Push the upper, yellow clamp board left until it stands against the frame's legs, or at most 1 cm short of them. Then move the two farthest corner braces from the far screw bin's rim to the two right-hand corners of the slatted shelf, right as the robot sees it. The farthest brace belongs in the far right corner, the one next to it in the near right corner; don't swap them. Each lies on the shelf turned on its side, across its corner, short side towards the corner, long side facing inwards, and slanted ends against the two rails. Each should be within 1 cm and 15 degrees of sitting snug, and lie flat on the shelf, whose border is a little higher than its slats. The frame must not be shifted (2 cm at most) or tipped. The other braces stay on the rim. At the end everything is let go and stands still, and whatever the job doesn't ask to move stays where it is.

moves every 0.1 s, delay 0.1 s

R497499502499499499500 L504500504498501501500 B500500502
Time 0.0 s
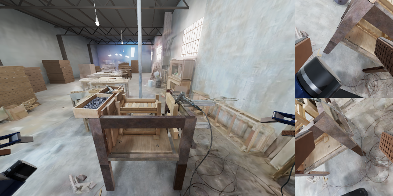C521 R629565334497564577581547464076 L378580322504564576585458532075 E500521

R494497505499498499500 L507500509496501503500
R493497506498498499500 L507506506493501505500
R494497506498499499500 L506505506494501505500
R494497505498499498500 L506503507495502505500
R493497505498498498500 L507503508495502504500
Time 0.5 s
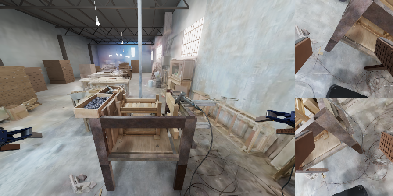C521 R625565336496567574583544465076 L382579327503568573587462532075 E500521

R494496506498498498500 L507503509495501504500
R495496506498498499500 L506502508495501505500
R494497505499498499500 L507502508495502505500
R494497505499498498500 L508501509496502504500
R493496506498498498500 L508501509495502504500
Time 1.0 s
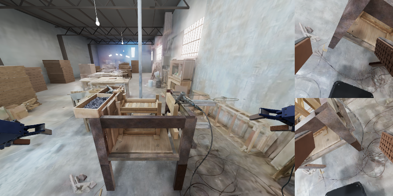C521 R622564338494570571585540467076 L387579333501574567589469533075 E500521

R493496506498499499500 L508501509495502504500
R493497506498498498500 L509501510496502504500
R493496506498498498500 L509501510496502504500
R495496505 L507501507496502504500
R495497506499498499500 L507501507496502504500
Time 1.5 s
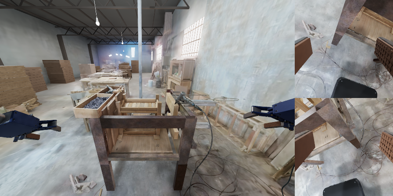C521 R618564341494573568587536468076 L391579338499579561591476533075 E500521

R493497506498498499500 L508500509496502503500
R493496506498498498500 L509501510496502504500
R493496506498498498500 L509501510496502504500
R493496506498498498500 L509500510496503504500
R493496506 L509500510496502504500
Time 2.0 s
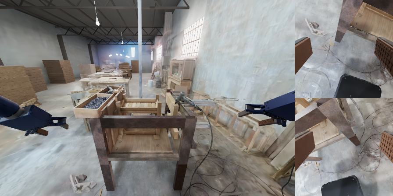C521 R614563343493577564590533470076 L395579343496583555593483532075 E500521

R494496505499498499500 L507501507496502503500
R494497505499498499500 L507501507496502503500
R493496507499498499500 L509500510496502503500
R493496506498498498500 L510500510496502503500
R493496506498498498500 L509500509496502504500
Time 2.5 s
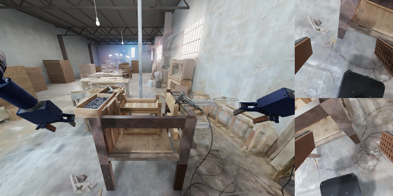C521 R610562346493579561591530472076 L400579348494587549594489531075 E500521

R493496507498498498500 L509501509496502504500
R492496507498498499500 L510501510496502503500
R492496506499498499500 L509500510496502503500
R496497504 L506500506497502503500
R495497505499499499500 L506501506497502503500
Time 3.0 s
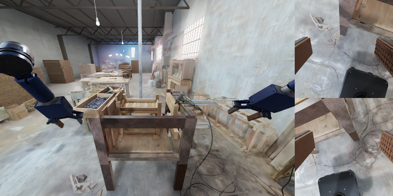C521 R607562348493582557593527474076 L404579353491590543595495530075 E500521

R493496506498498498500 L508500508497502503500
R492496506498497498500 L510500509496502503500
R492496506499498499500 L510500510496502504500
R492496507499498499500 L509501510496502504500
R493496506498498498500 L510501509496503503500
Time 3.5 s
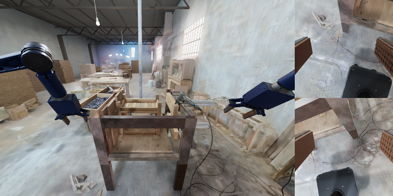C521 R603561351492584554594524476076 L409579358487592537596502528075 E500521

R493496506498498498500 L510500509495503503500
R495496505 L506500506497501502500
R494496505499499499500 L506501506498501503500
R493496506499498499500 L508501508496502504500
R492496506499497499500 L510500509496503503500
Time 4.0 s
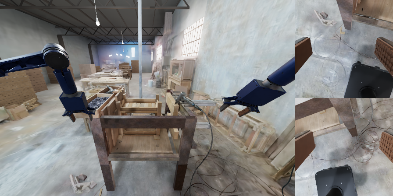C521 R600560353493586550595521478076 L412579363484594531596508526075 E500521

R492496506498498498500 L510500510496502503500
R492496507498498498500 L510500510496502503500
R492496507499498499500 L511500509496503503500
R494496505499498499500 L508500507497502503500
R493496505499498499500 L508501508496501503500
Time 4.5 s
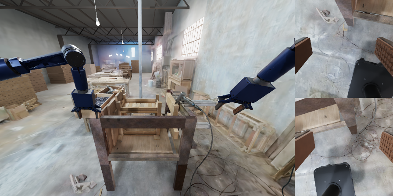C521 R596560356493588546597518481076 L417579368481595525597514522075 E500521

R492496506499498499500 L509500509496502503500
R492496507498498498500 L510500509496502503500
R492496507498498498500 L510500509496502503500
R492496506498498498500 L510500510496502504500
R492496506499498499500 L510500509496502504500
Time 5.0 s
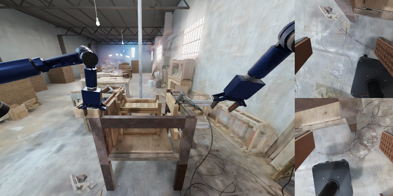C521 R592559358494591542598514484076 L421579374477596518596520519075 E500521

R491496507499498499500 L511501509496503503500
R495497505 L507501506497502502500
R494497504499498499500 L507500506497501502500
R493496505498497499500 L509499508496502503500
R492496507498498498500 L510500509496502503500
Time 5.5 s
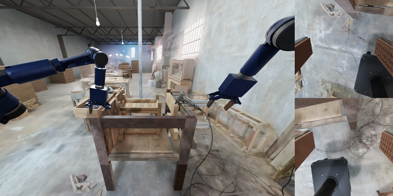C521 R588558360494592538598512487076 L425579378473596512596525515075 E500521

R491496507499498498500 L510500509496502503500
R491496506499498499500 L510500509496502503500
R492496506498498499500 L511500509496502503500
R494496505 L509500506497502503500
R492496506499498498500 L509497506497502503500
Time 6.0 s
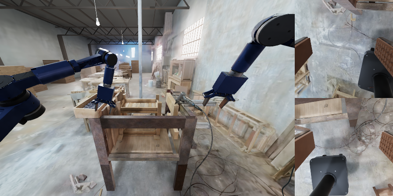C521 R585557363495594534599509490076 L430578384469595506595530511075 E500521

R490496508498497498500 L509494507496502502500
R489496508498497498500 L510494507496502502500
R489495508498497498500 L509493508497501503500
R493496505 L507496503
R494497505499499499500 L506494500499501501500
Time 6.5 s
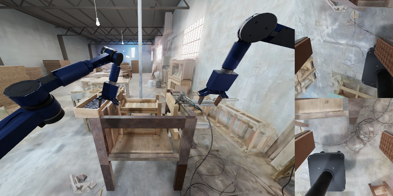C521 R580556366496595530600506495076 L433576388465594501594535506075 E500521

R492496507498498499500 L503488501
R491496507498497498500 L505488501499501501500
R492496506499498498500 L505489501
R493494505499498499500 L504488499
R494495504 L501489499
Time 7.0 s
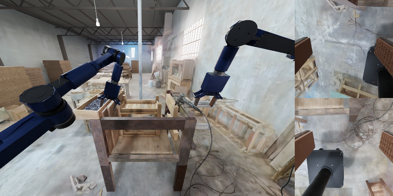C521 R575558367497597525600503498076 L433572388464593501593535505075 E500521

R495497504499499499500 L501491499
R496496504 L501491499
R496495504500499499500 L502491499
R496496503 L502493500
R497495503500499499500 L501493499
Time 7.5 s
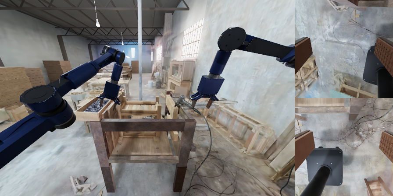C521 R575562371498597523600502499076 L435573391465594500593535505075 E500521

R497497503 L501494499
R497497503500499500500 L501494499
R498495503 L501494499
R498496503 L501496499
R497497502500499499500 L501496499
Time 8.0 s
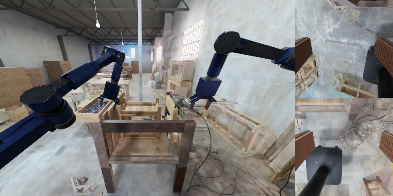C521 R573565371499598522600501501076 L434574389465594500593535506075 E500521

R498497502 L501496499
R498496503 L501497499
R498496503 L502497499
R498497502 L502496499
R499496501500500500500 L501496499
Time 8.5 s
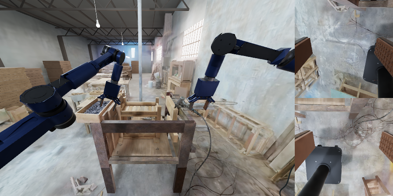C521 R572566372499598521600501502076 L434574389465594500593535506075 E500521

R498497502 L501497499
R498497503500499499500 L501497499
R498498502 L501497500
R498498502 L501496500
R499497501 L501495499
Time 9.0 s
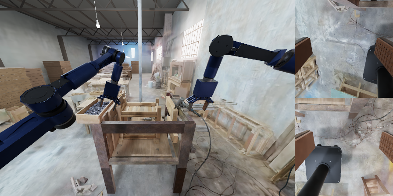C521 R569567373500598520600500502076 L431574390465594501593535505075 E500521

R498499501 L501497499
R499498502 L501498499
R499498501 L501499499
L502499499
L502499499
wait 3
B505501499
B510501499
B515502499
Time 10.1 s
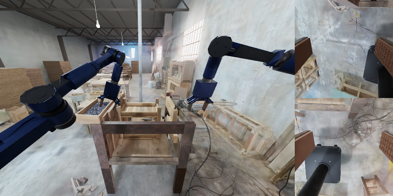C521 R568568373500598520600500502076 L432574390464593501593536505075 E500521

B518503499
B519503500
B519504500
B519504499
B519504499
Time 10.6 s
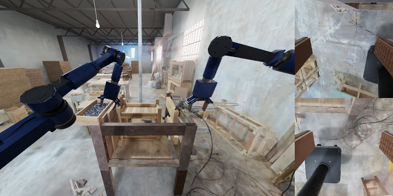C521 R570570373500598520600500503076 L433576390464593500593536505075 E500521

B519504499
B519503499
B519503499
B519503499
B519504499
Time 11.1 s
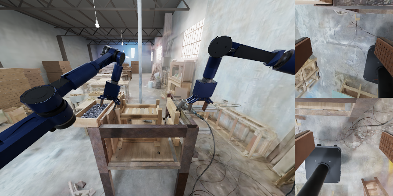C521 R573570373500598520600500503076 L436576389464593500593536506075 E500521

B519504499
B519504499
B519504499
B519504499
B519504499
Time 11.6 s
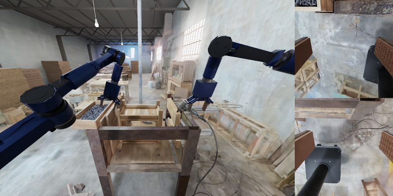C521 R571566373500598520600500503076 L434572389464593500593536505075 E500521

B519504499
B519504499
B519503499
B519503499
B519503499
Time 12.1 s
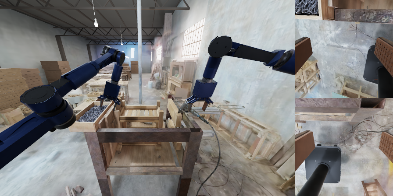C520 R571567372500598520600500501076 L434573391464593501593536503075 E500521

B519504499
B519504499
B519504499
B519504499
B519504499
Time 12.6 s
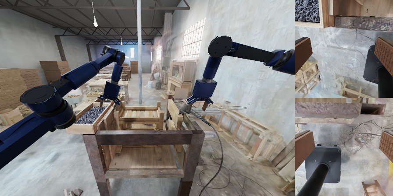C521 R570569372500598520600500503076 L434575389464593501593536505075 E500521

B519504499
B519504499
B519503499
B519503499
B519503499
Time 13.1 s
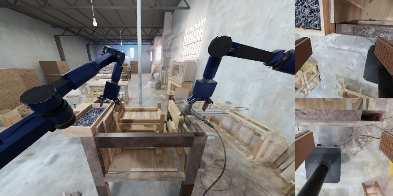C520 R572566372500598520600500503076 L435572389464593501593536505075 E500521

B519504499
B519504499
B519504499
B519504499
B519504499
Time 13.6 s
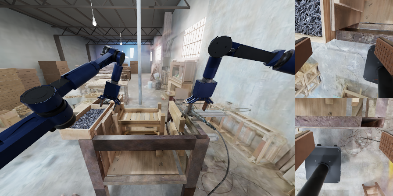C521 R570568371500598520600500503076 L433574388464593501593536505075 E500521

B519504499
B519504499
B519504499
B519503499
B519503499
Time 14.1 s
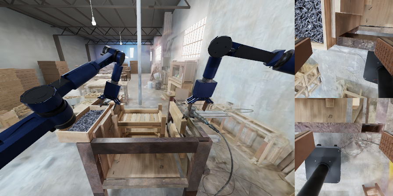C521 R571568373500598520600500502076 L434574391464593501593536505075 E500521

B519503499
B519504499
B519504499
B519504499
B519504499
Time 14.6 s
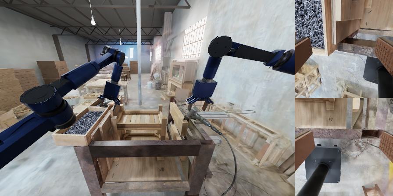C521 R567572373500598520600500503076 L430578390464593500593536505075 E500521

B519504499
B519504499
B519504499
B519503499
B519503499
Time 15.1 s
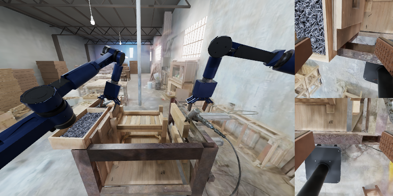C521 R566566371500598520600500502076 L430572389464593501593536504075 E500521

B519503499
B519504499
B519504499
B519504499
B519504499
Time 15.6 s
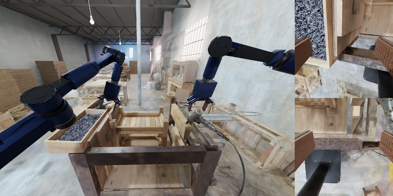C521 R570569373500598520600500503076 L433575390464593501593536505075 E500521

B519504499
B519504499
B519504499
B519504499
B519503499
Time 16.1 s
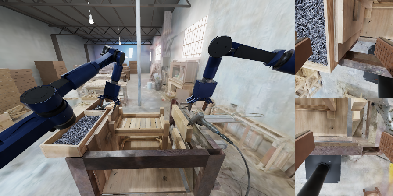C521 R571567373500598520600500502076 L434573391464593501593536505075 E500521

B519503499
B519503500
B519504499
B519504499
B519504499
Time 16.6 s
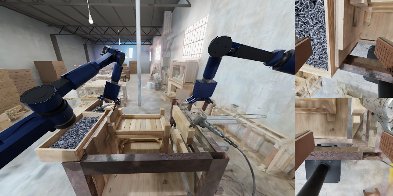C521 R571569371500598520600500502076 L434575389464593501593536504075 E500521

B519504499
B519504499
B519504499
B519504499
B519504499
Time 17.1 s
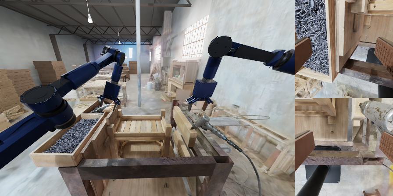C521 R570567373500598520600500503076 L434573389464593500593536505075 E500521

B519503499
B519503499
B519503499
B519504499
B519504499
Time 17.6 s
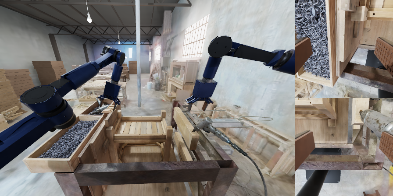C521 R570569374500598520600500502076 L434575391464593501593536504075 E500521

B519504499
B519504499
B519504499
B519504499
B519504499
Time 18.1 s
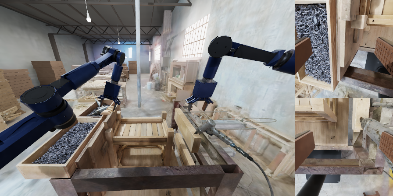C521 R567567371500598520600500503076 L430573387464593500593536506075 E500521

B519503499
B518503499
B518503499
B518504499
B519504500
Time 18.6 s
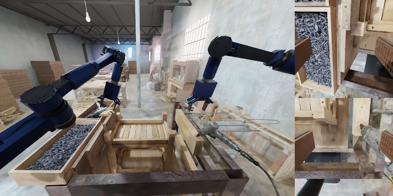C521 R569566372500598520600500503076 L432572389464593500593536505075 E500521

B519504499
B519504499
B519504499
B519504499
B519504499
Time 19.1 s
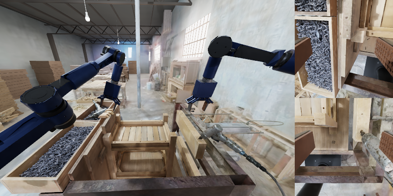C521 R571568374500598520600500503076 L434574391464593501593536505075 E500521

B519504499
B519503499
B519503499
B519503499
B519504499
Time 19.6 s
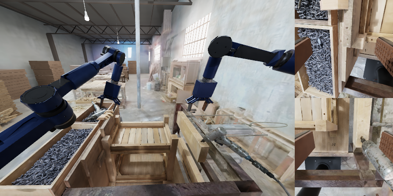C521 R570569373500598520600500503076 L433575390464593501593536505075 E500521

B519504499
B519504499
B519504499
B519504499
B519504499
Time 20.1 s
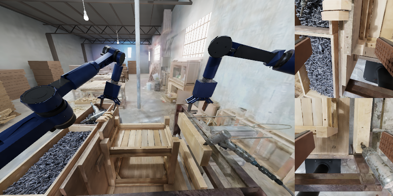C521 R570570376500598520600500502076 L433576394464593501593536505075 E500521

B519504499
B519504499
B519503499
B519503499
B519503499
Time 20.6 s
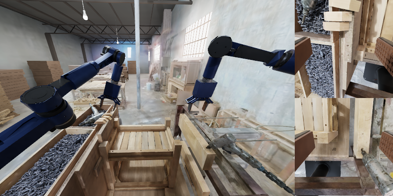C521 R573571371499598520600500505076 L436577385464593500593536507075 E500521

B519504499
B519504499
B519504499
B519504499
B519504499
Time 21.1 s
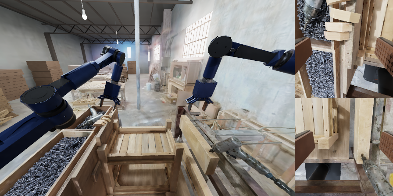C521 R571569371500598520600500502076 L434575389464593501593536505075 E500521

B519504499
B519504499
B519504499
B519503499
B519503499
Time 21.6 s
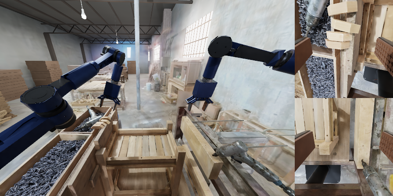C520 R571566370500598520600500503076 L434572387464593500593536505075 E500521

B519503499
B514503500
B509502500
hold
hold
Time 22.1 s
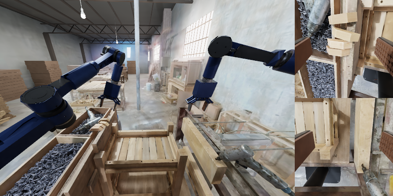C521 R572569372500598520600500503076 L435575389464593500593536505075 E500521

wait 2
B506502500
B510502500
B514502500
B517502500
B518502500
B518503500
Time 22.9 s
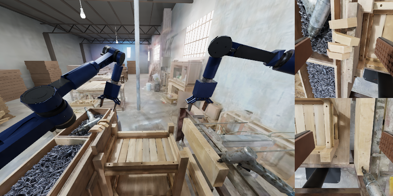C521 R571565372500598520600500502076 L435571390464593501593536505075 E500521

B518503501
B517503501
B513502501
B508501500
hold
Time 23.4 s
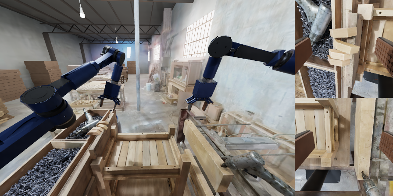C521 R576566372500598520600500503076 L439572389464593501593536505075 E500521

hold
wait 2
R505510504
R516537510
R529567512499501500500
R539585507
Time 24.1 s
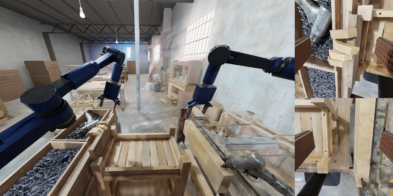C520 R575577376499598521600500503076 L434573388464593500593536506075 E500521

R540587497
R534573489
R521545489499499500500
R510518494
R503503498
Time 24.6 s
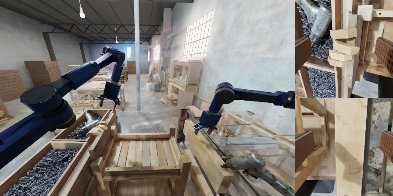C520 R590612375499598520600500504076 L434573388464593500593536506075 E500521

hold
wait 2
R499505500
R499511500
R499514499500501499500
R499514499
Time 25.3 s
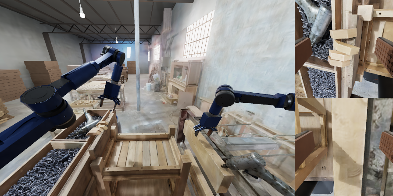C520 R590615375499598520600500503076 L434573388464593500593536506075 E500521

R499513500
R501514500
R501508499
R499506499
R498507500
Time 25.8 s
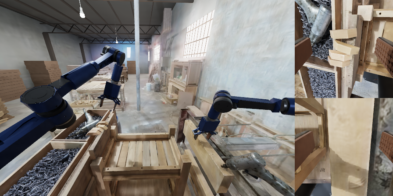C520 R590621375500598520600500503076 L434573388464593500593536506075 E500521

R496505499
R494502499
R494500500
R494500500
R493500500
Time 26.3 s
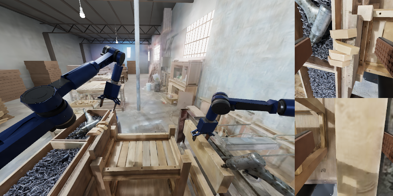C520 R588623374500598520600499503076 L434573388464593500593536506075 E500521

R492499500
R489499500
R486500499
R485500499
R485500500
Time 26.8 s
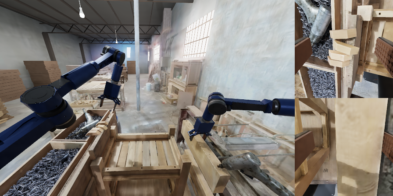C520 R583623374500598520600499503076 L434573388464593500593536506075 E500521

R486499500
R489499499
R489500499
R487500500
R485500500
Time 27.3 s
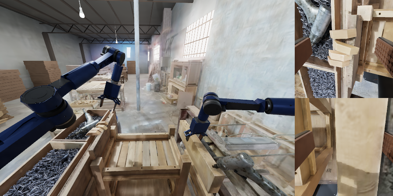C520 R576623374500598520600499503076 L434573388464593500593536506075 E500521

R485500499
R485499499
R489499499
R490500500
R487500500
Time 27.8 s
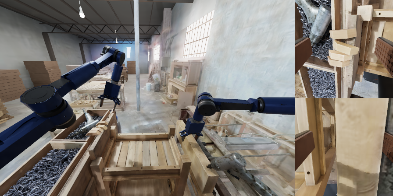C520 R569623373500598520600499503076 L434573388464593500593536506075 E500521

R485499499
R485499499
R485500499
R490500499
R492500500
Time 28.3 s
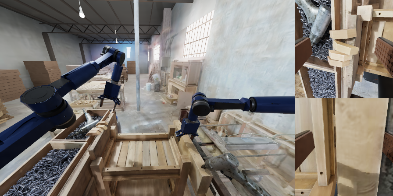C520 R562623373500598520600499503077 L434573388464593500593536506075 E500521

R492500500
R493499500
R495499500
R497499500
R498499500
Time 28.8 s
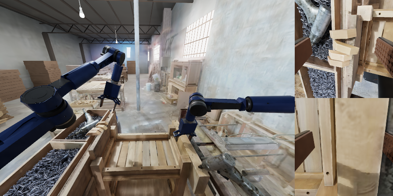C520 R559623373500598520600499503077 L434573388464593500593536506075 E500521

R498500500
hold
R503496500
R507493500
R506489500
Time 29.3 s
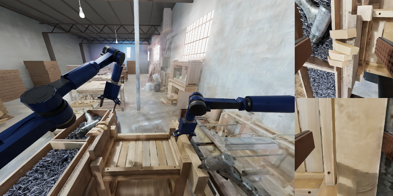C520 R559622373500598520600499503077 L434573388464593500593536506075 E500521

R504487500
R503486501
R503487500
R501486500500500500464
R500485500500500500464
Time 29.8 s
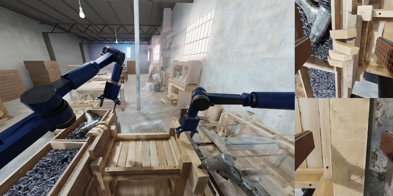C520 R561616373500598520600499503072 L434573388464593500593536506075 E500521

R499485500500500500474
R499486501500500500494
R500489501
R500495500
hold
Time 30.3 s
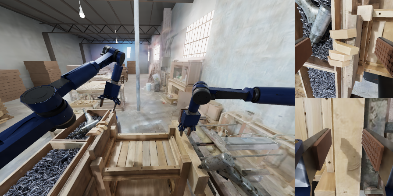C520 R561610373500598520600499503040 L434573388464593500593536506075 E500521

hold
hold
R499500501
R498499503502501499500
R496499505505503498500
R491498506507504498500
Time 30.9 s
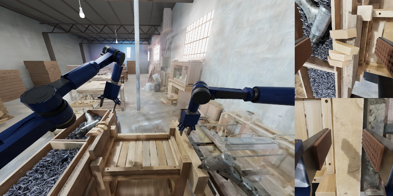C520 R561609374501597522600499501040 L434573388464593500593536506075 E500521

R488496508509504498500
R484495510511505498500
R479492510513505499500
R473490509515505500500
R468487509516505502500
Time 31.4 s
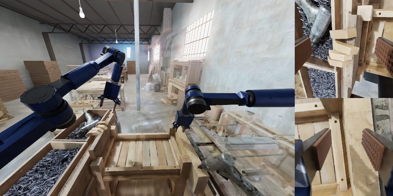C520 R553606379507591542599497490040 L434573388464593500593536506075 E500521

R462484506517503505500
R458481502518503508500
R454480498517502510500
R448478493516500511500
R447477488515499514500
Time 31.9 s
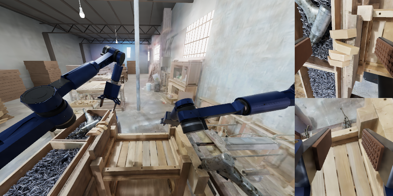C520 R531596381499573568597516483040 L434573388464593500593536506075 E500521

R445476482515497516500
R447477477513496516500
R448478472510495517500
R452479469508494517500
R456480468506494516500
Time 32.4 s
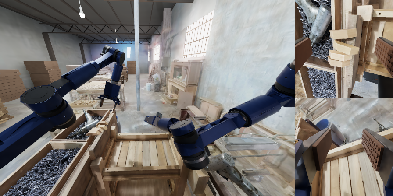C520 R503583370476551583587549496040 L434573388464593500593536506075 E500521

R461482467505494515500
R468485471504494513500
R475489475502495510500
R482492480501496507500
R490495489501498504500
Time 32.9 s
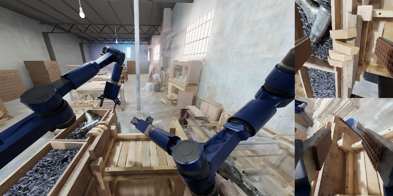C520 R486575355457536583572569507040 L434573388464593500593536506075 E500521

R496499496
hold
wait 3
L499502501
L497509503500498500500
L494517504500497500500
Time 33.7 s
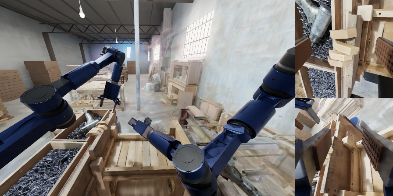C520 R484574353455535582570571509040 L434574388464593500593536506075 E500521

L491524502500496500500
L489529499500496500500
L486529496499496500500
L487528492499496500500
L489523491499497500500
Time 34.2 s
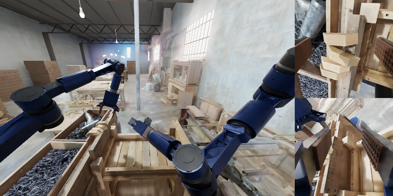C520 R484574353455535582570571509040 L430588388464593497592536513075 E500521

L493514493
L497505498
hold
hold
hold
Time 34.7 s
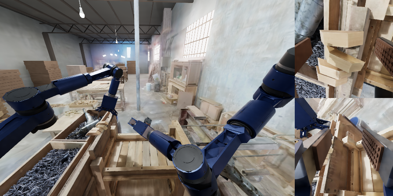C520 R484574353455535582570571509040 L428593386464593496592536515075 E500521

hold
L497505500500498500500
L494509501500496500500
L492511501499496500500
L495507500
L497507500
L498511500
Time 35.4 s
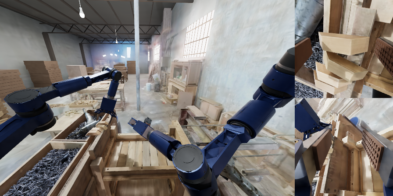C520 R484574353455535582570571509040 L425597386464593493591536519075 E500521

L499508499
L498506499
L498506500
L499505500
L500504500
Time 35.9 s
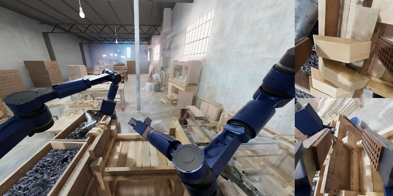C520 R484574353455535582570571509040 L424601386464593493591536519075 E500521

L502502500
L504501501
L504500501
L504499500
L502498500
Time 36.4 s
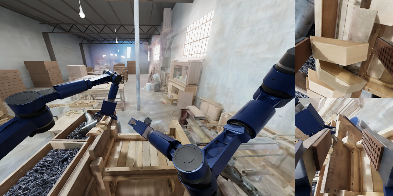C520 R484574353455535582570571509040 L425602386465593493591536520075 E500521

L500497500
L499497500500500500495
L499496500500500500495
L500497500500500500490
L500498500500500500490
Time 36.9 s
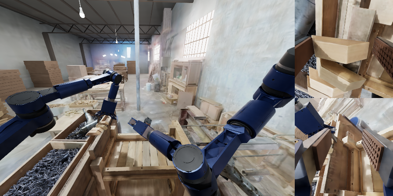C520 R484574353455535582570571509040 L425601386464593493591536519071 E500521

L500499500500500500490
L500500500500500500490
L500500500500500500495
L500500500500500500495
L500500500500500500495
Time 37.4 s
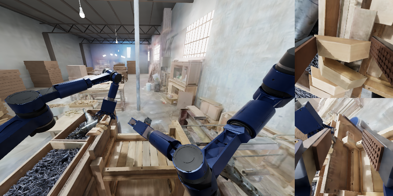C520 R484574353455535582570571509040 L425600386464593493591536519065 E500521

L500499500500500500505
L500498500
L500497501
L500496501
L500493501
L500489502
L501487501
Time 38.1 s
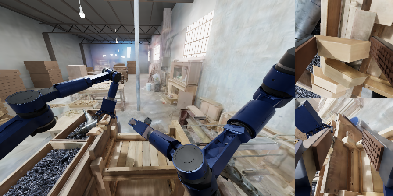C520 R484574353455535582570571509040 L425598387465593493591536519065 E500521

L501486500
L500485500
L500485500
L500486500
L500492500
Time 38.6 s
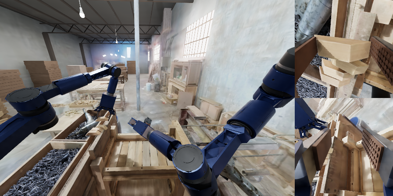C520 R484574353455535582570571509040 L425591387465593493591536519065 E500521

L500497500
hold
hold
L505501501501500499500
L516504502503499494500
L530506501505497487500
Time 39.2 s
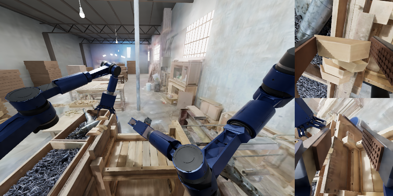C520 R484574353455535582570571509040 L427591387467594494592534520065 E500521

L543506498505495481500
L553502490503493476500
L561496480501491473500
L563488471498489473500
L559480465494487474500
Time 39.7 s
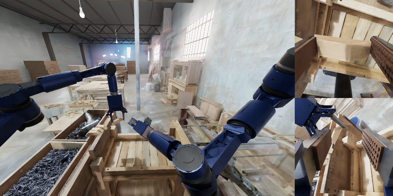C520 R484574353455535582570571509040 L456592381508600499594493534065 E500521

L553475461491487475500
L542474462490488479500
L529477471492491485500
L515485484495495492500
L506494493498498497500
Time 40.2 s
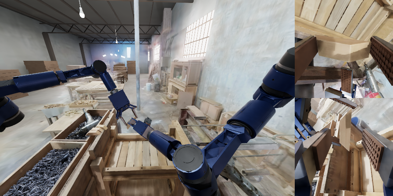C520 R484574353455535582570571509040 L480580364546588491576467556065 E500521

L501499499
hold
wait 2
R498499503
R497499507
R497500508
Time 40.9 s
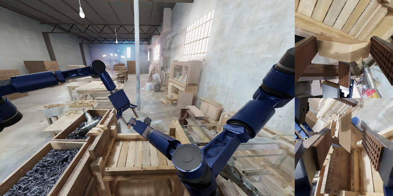C520 R483574354455535582570571509040 L481579363547588491575466557065 E500521

R497500507
R498500506
R499500504
R498501503
R498501504
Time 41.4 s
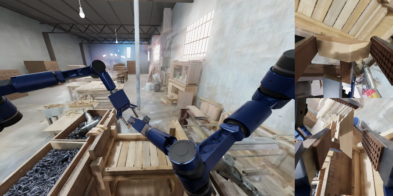C520 R482574357455535582570571509040 L481579363547588491575466557065 E500521

R498501504
R498501504
R498501503
R499501503
R499501503
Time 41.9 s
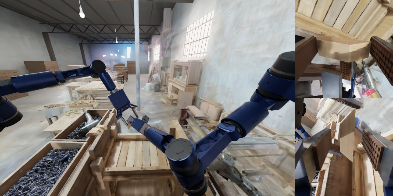C520 R481575359455535582570571509040 L481579363547588491575466557065 E500521

R499501502
R499501501
R499501501500499500495
R499500502499499500495
R499500503500500500495
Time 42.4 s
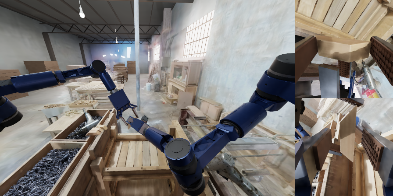C520 R480576359454535582570571509037 L481579363547588491575466557065 E500521

R499500503
R499501502
R499501502
hold
R500500501500500500495
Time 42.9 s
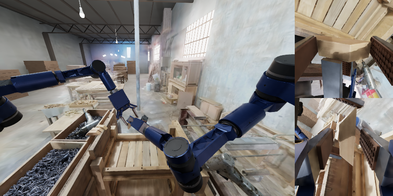C520 R480576361454534582570571509035 L481579363547588491575466557065 E500521

R499500502500500500495
R499500502500500500495
R499500501500500500495
R500500501500500500495
R500500500500500500495
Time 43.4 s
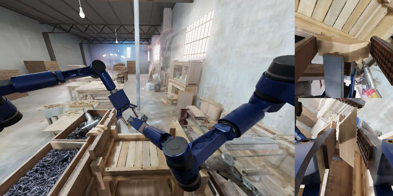C520 R479576361454534582570571509026 L481579363547588491575466557065 E500521

R500500500500500500495
R500500500500500500495
R500500501500500500495
R500499500500500500495
R500500500500500500495
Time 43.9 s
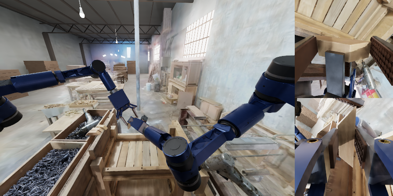C520 R479576361454534582570571509020 L481579363547588491575466557065 E500521

R500500500500500500495
R500499500500500500508 L500500499500500500514
L500500500500500500511
L500499500500500500509
hold
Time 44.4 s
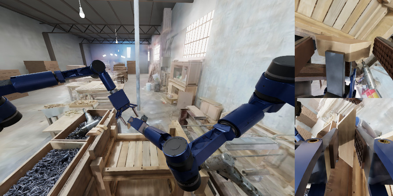C520 R479576361454534582570571509019 L481579363547588491575466557073 E500521

hold
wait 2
L497494501
L495489501
L494487501
L494488502
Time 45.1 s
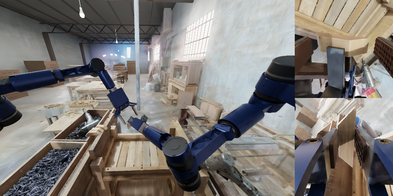C520 R479576361454534582570571509019 L480576363547588491575466557074 E500521

L493487502
L494487502
L494487502
L494487502
L496492501
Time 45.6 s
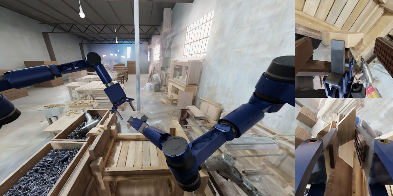C520 R479576361454534582570571509019 L476570364547588491575466557074 E500521

L499497500
hold
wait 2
R503503505498502500500
R510510518494508502500
R521519534489515505500
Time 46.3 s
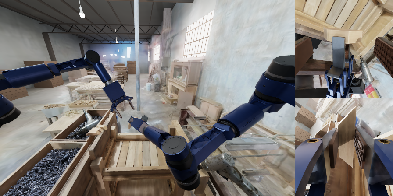C520 R481578364456537582570572505020 L475568364547588491574466557074 E500521

R533530545484522507500
R543538549481528509500
R552543548479533511500
R557547542478537513500
R559549532478539515500
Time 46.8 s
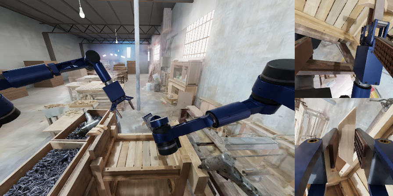C520 R502597388490560579544574449020 L475568364547588491574466557074 E500521

R558549521478541516500
R553546511479542515500
R545541501481540515500
R534534494483536514500
R526527492485532511500
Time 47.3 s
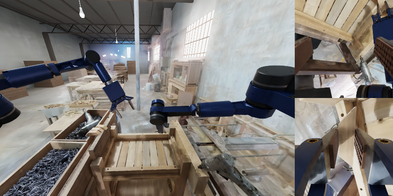C520 R530621395518588544470548417020 L475568364547588491574466557074 E500521

R518521490488527509500
R511514492491520507500
R505507496495511504500
R502503499498504502500
hold
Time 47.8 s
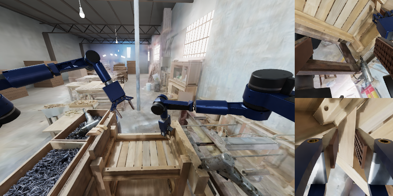C520 R537629391518596521435528429020 L475568364547588491574466557074 E500521

hold
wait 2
R503504502502500498500
R505509504504500496500
R506512504505500496500
R506513503505500496500
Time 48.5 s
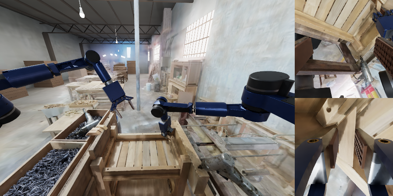C520 R539632393522595524435533431020 L475568364547588491574466557074 E500521

R504509502503500497500
R503508502502500497500
R504510504503500496500
R502511501
R500509500
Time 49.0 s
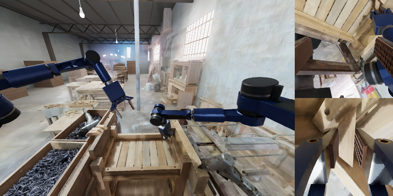C520 R541637394527591530438541433020 L475568364547588491574466557074 E500521

R500506500
R500504500
R500502500
R500501500
R500501500500500501514
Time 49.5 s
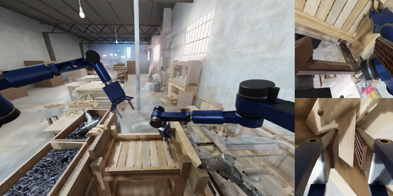C520 R541640394528591530438541433020 L475568364547588491574466557074 E500521

R500501500500500501507
hold
hold
hold
hold
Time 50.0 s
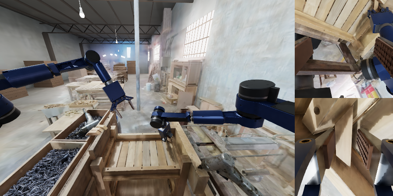C520 R540640394527591530438540433027 L475568364547588491574466557074 E500521

R500497500
R500494500
R500493500
R500492500
R499491499499500501500
R497490498498500502500
R495490496497500503505
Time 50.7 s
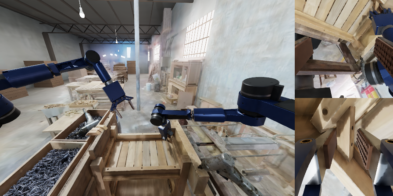C520 R540637394526592529437539432026 L475568364547588491574466557074 E500521

R494489494496500503500
R494488494496500504500
R495491496498500503500
R496491496497500503513
R495489495496500504513
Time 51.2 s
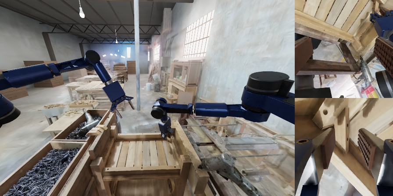C520 R538632391521595523435531430032 L475568364547588491574466557074 E500521

R495487495496500504509
R496489495497500503500
R498493498
R499498500
hold
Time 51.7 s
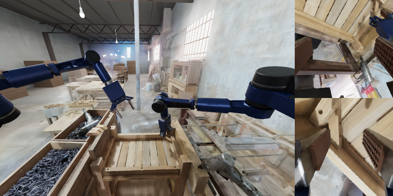C520 R536627389516597518434524429042 L475568364547588491574466557074 E500521

hold
L497504501501502502500
L489516502504506507500
L478529503507512513500
L467536505509518519500
L459538508509521522500
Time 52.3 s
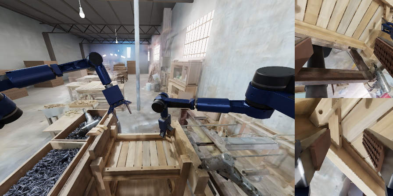C520 R536627389516597518434524429042 L467577365533594493586473544074 E500521

L453535510509522525500
L449529513508523527500
L452519514505522526500
L455512514503520524500
L464504511502516520500
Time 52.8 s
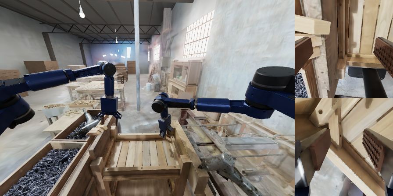C520 R536627389516597518434524429042 L441592372483599502599517501074 E500521

L472500509501512516500
L485499505500507510500
L495500502500502503500
hold
hold
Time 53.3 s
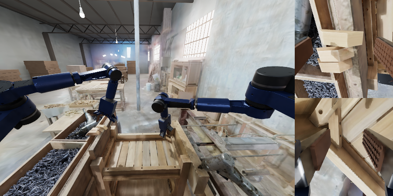C520 R536627389516597518434524429042 L431593375465593507592536487074 E500521

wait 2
L497504501500499501500
L494509503
L493511503500498501500
L495507502
L498508501
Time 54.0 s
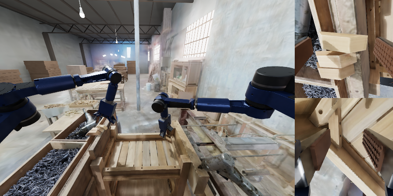C520 R536627389516597518434524429042 L429596375463593506592537488074 E500521

L498512500
L498508499
L498505500
L498507501
L498506500
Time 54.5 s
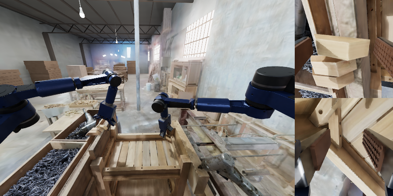C520 R536627389516597518434524429042 L428601376463593506592537488074 E500521

L499504500
L501502500
L503500499
L502498500
L500497500
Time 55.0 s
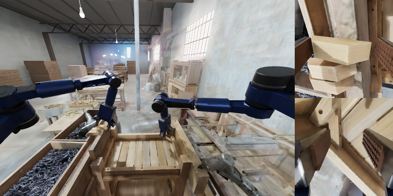C520 R536627389516597518434524429042 L427602376463593506592537489074 E500521

L499497500500500500495
L498496500500500500495
L499497500500500500495
L500499500500500500490
L500499500500500500490
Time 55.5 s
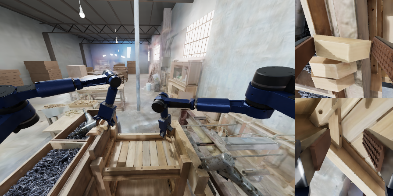C520 R536627389516597518434524429042 L427601376463593506592538489068 E500521

L500499500500500500490
L500500500500500500490
L500500500500500500495
L500500500500500500495
L500499501500500500495
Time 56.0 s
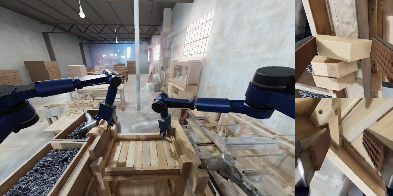C520 R536627389516597518434524429042 L427601376463593506592538488065 E500521

L500497501500500500505
L500497500
L500497500
L500493501
L500489503
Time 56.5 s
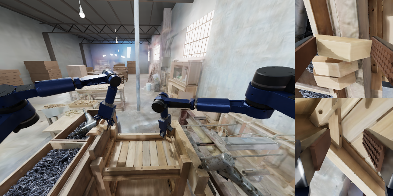C520 R536627389516597518434524429042 L427600376463593506592538489065 E500521

L500487502
L500486500
L500485500
L501486501
L501486501
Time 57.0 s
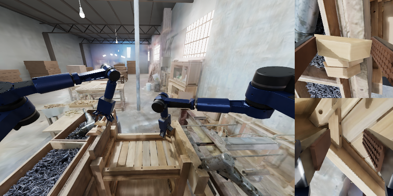C520 R536627389516597518434524429042 L427593376463593506592537489065 E500521

L500492500
L500498500
hold
hold
L507498500502502500500
L528496501508508501500
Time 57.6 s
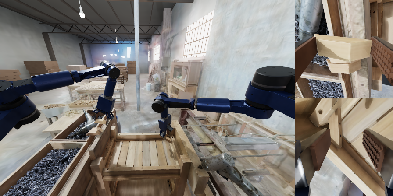C520 R536627389516597518434524429042 L428590377463593507592537489065 E500521

L554494498516515503500
L576491490522522503500
L589491479524528502500
L594494466524531500500
L588499455522531498500
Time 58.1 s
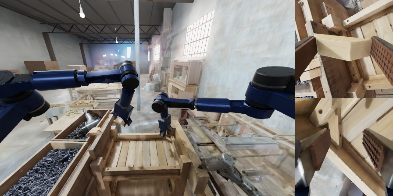C520 R536627389516597518434524429042 L464587371471581551583547471065 E500521

L571504450517528498500
L552508454512523500500
L529506470507514500500
L511502489502505500500
L502500498
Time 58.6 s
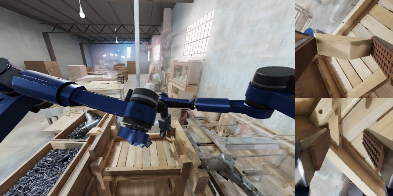C520 R536627389516597518434524429042 L493590351498567575569555453065 E500521

hold
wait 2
R500500499499500500500
R500501495497500502500
R498503489494500504500
R497503484490500506500
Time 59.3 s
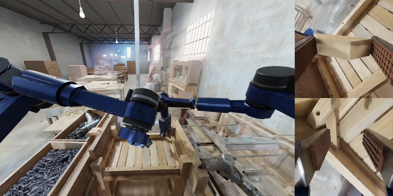C520 R535628387514598515433520428042 L493589351499566575569555453065 E500521

R494502478488500508500
R491500476487500510500
R487496474486500512500
R484491472485500514500
R480485472485500516500
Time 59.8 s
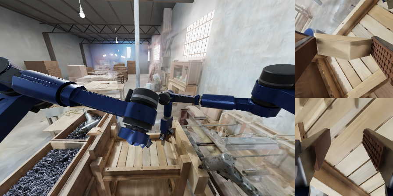C520 R530628373496599490433490426042 L493589351499566575569555453065 E500521

R476479473485500518500
R474472476486500519500
R473466479487501521500
R473460483488501522500
R474456487489500521500
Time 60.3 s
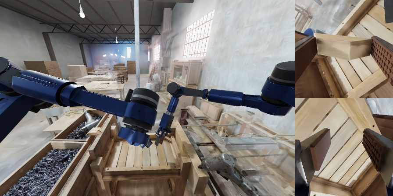C520 R516614359462585464445448434042 L493589351499566575569555453065 E500521

R477454492492500520500
R479453495493501520500
R483454498494502518500
R487460500496502515500
R491466502497501513500
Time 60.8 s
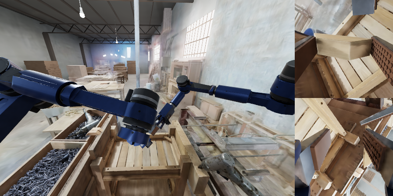C520 R505589355435560454468423445042 L493589351499566575569555453065 E500521

R494474502498501510500
R497484502499501506500
R499494500
hold
hold
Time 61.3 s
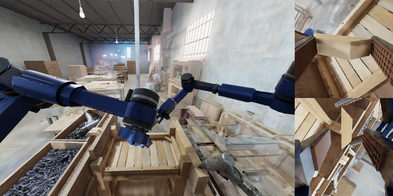C520 R502580356427550454477418447042 L493589351499566575569555453065 E500521

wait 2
R496503498
R492505495
R491506494
R492505494
R493505494499499499500
R494504495
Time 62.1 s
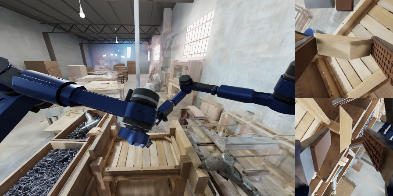C520 R499582354427550453478418447042 L493589351499566575569555453065 E500521

R494504496
R495503496
R496503497
R496502498500500500495
R496502498500500500495
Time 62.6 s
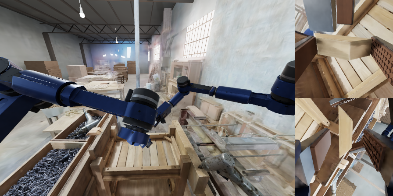C520 R496584352427550453478418448041 L493589351499566575569555453065 E500521

R496502497
R497502498
R498502498
R497502498
R497502498
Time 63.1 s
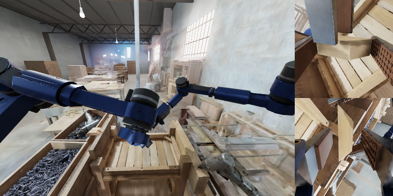C520 R494585351427550453478418447037 L493589351499566575569555453065 E500521

R498501498
hold
R499501499
R498501499
R498501499
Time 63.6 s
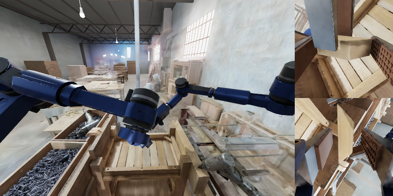C520 R493586351427550453478418447037 L493589351499566575569555453065 E500521

hold
R499501499
R498501499
R498501499
R498501499500500500495
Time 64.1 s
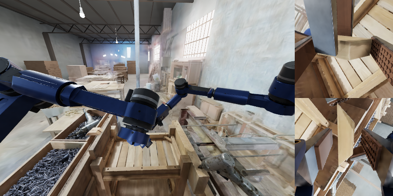C520 R492586350427550453478418447037 L493589351499566575569555453065 E500521

R499501499500500500495
R499501499500500500495
R499500499500500500495
R499500499500500500495
R499500500500500500495
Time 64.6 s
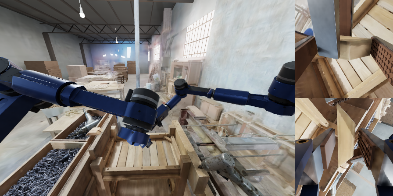C520 R492587350427550453478418447029 L493589351499566575569555453065 E500521

R500500500500500500495
R500500500500500500495
R500500500499500500495
R500499500500500500495
R500499500500500500495
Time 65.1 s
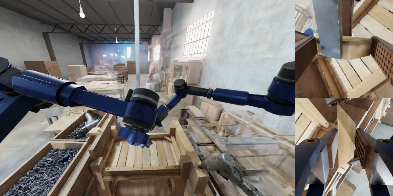C520 R492587349427550453478418448021 L493589351499567575569555453065 E500521

R500500500500500500495
R500500500500500500495
R500499500500500500495
R500499500500500500508
L500499500500500500514
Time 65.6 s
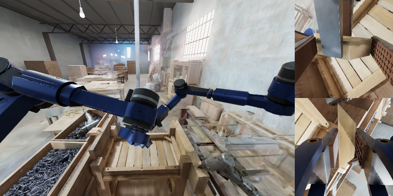C520 R492587349427550453477418448019 L493589351498567575569555453065 E500521

L500499500500500500511
L500500500500500500509
hold
hold
hold
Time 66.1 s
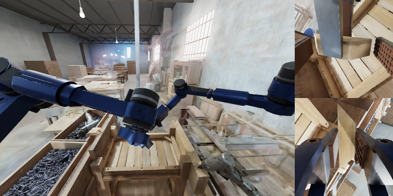C520 R492587349427550453477418448020 L493589351499567575569555453074 E500521

hold
L500495495
L500491491
L501490491
L501490490
L500490489
L500490490
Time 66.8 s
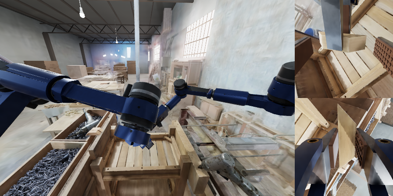C520 R492587349427550453477418448020 L494585347499567575569555452074 E500521

L500490490
L500490489
L500494494
hold
hold
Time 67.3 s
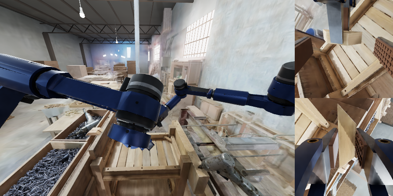C520 R492587349427550453477418448020 L494581342499566575569555453074 E500521

hold
R502504498502499499500
R507515493507494498500
R514529487512486496500
R522541484517480493500
R528546484520475492500
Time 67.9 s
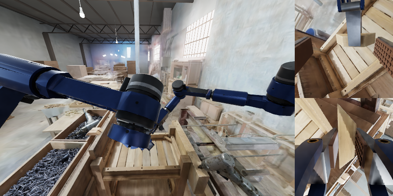C520 R496596346437560451483427434020 L494581342499566575569555453074 E500521

R536550485522469491500
R542549491523466491500
R546545498522463490500
R546537505520463489500
R545529511518464489500
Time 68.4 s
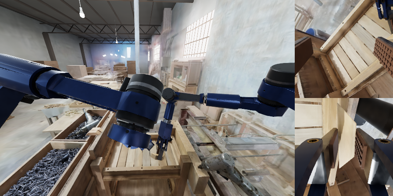C520 R519622342480588456525461411020 L494581342499566575569555453074 E500521

R540520515515466490500
R534513518512469490500
R526506517509474491500
R517502513506482493500
R509501507504490496500
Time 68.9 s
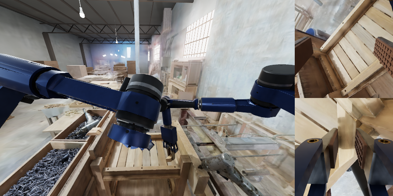C520 R538631350517596478567473431020 L494581342499566575569555453074 E500521

R503500502502496499500
hold
hold
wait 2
R502505498498501498500
R504510496496501496500
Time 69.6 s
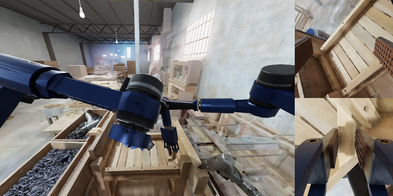C520 R540631351521596481570472435020 L494581342499566575569555453074 E500521

R504512495496500495500
R504513494496500495500
R503510495496500497500
R504510495496500497500
R505511495497500496500
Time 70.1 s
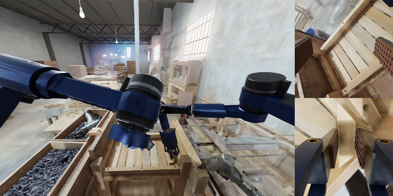C520 R542637349528593475568462437020 L494581342499566575569555453074 E500521

R502510497
R500509499
R500506500
R500504500
R500502500
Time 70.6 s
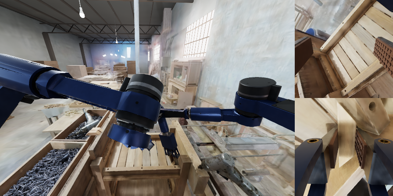C520 R543641348531591473567459438020 L494581342499566575569555453074 E500521

hold
R500501500500500500514
R500500500500500500507
hold
hold
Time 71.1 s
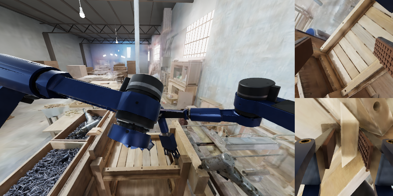C520 R543642348531591473567459438027 L494581342499566575569555453074 E500521

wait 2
R500498500
R500495500
R500493500
R499492500
R498491501501500502500
R497491503502500503500
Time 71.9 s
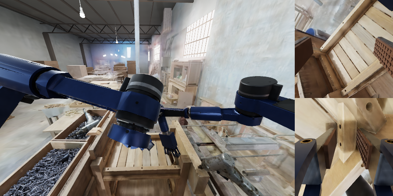C520 R543639348530591473567459438026 L494581342499566575569555453074 E500521

R496490506503501503505
R494489507504500504505
R493489506504500504500
R495491505503500502500
R496490505503500503513
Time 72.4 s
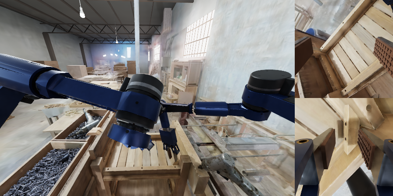C520 R540634350525594478569467435030 L494581342499566575569555453074 E500521

R495489505503500504513
R495487506504500504509
R495489505504500503500
R498494503
hold
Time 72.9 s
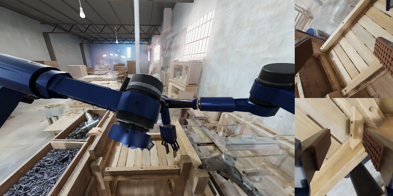C520 R537629353519597484571475434041 L494581342499566575569555453074 E500521

hold
hold
R498485502502500503500
R494453507507500508500
R493430507510500511500
R495441503509500509500
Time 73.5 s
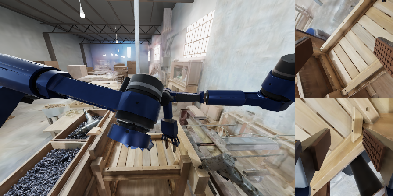C520 R535616354511599490572485433041 L494581342499566575569555453074 E500521

R499473502504500504500
R501494502
R500499500
hold
hold
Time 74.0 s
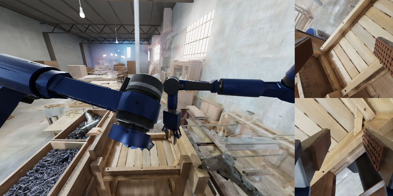C520 R535605355505600496573493432041 L494581342499566575569555453074 E500521

hold
hold
hold
hold
hold
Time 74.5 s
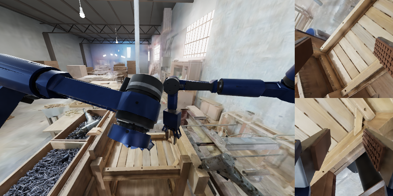C520 R535605355505600495573493432041 L494581342499566575569555453074 E500521

hold
hold
hold
hold
hold
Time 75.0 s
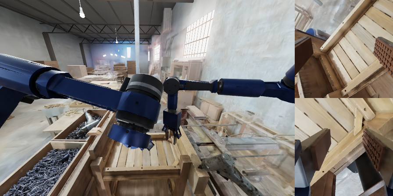C520 R535605355505600495573493432041 L494581342499566575569555453074 E500521

done
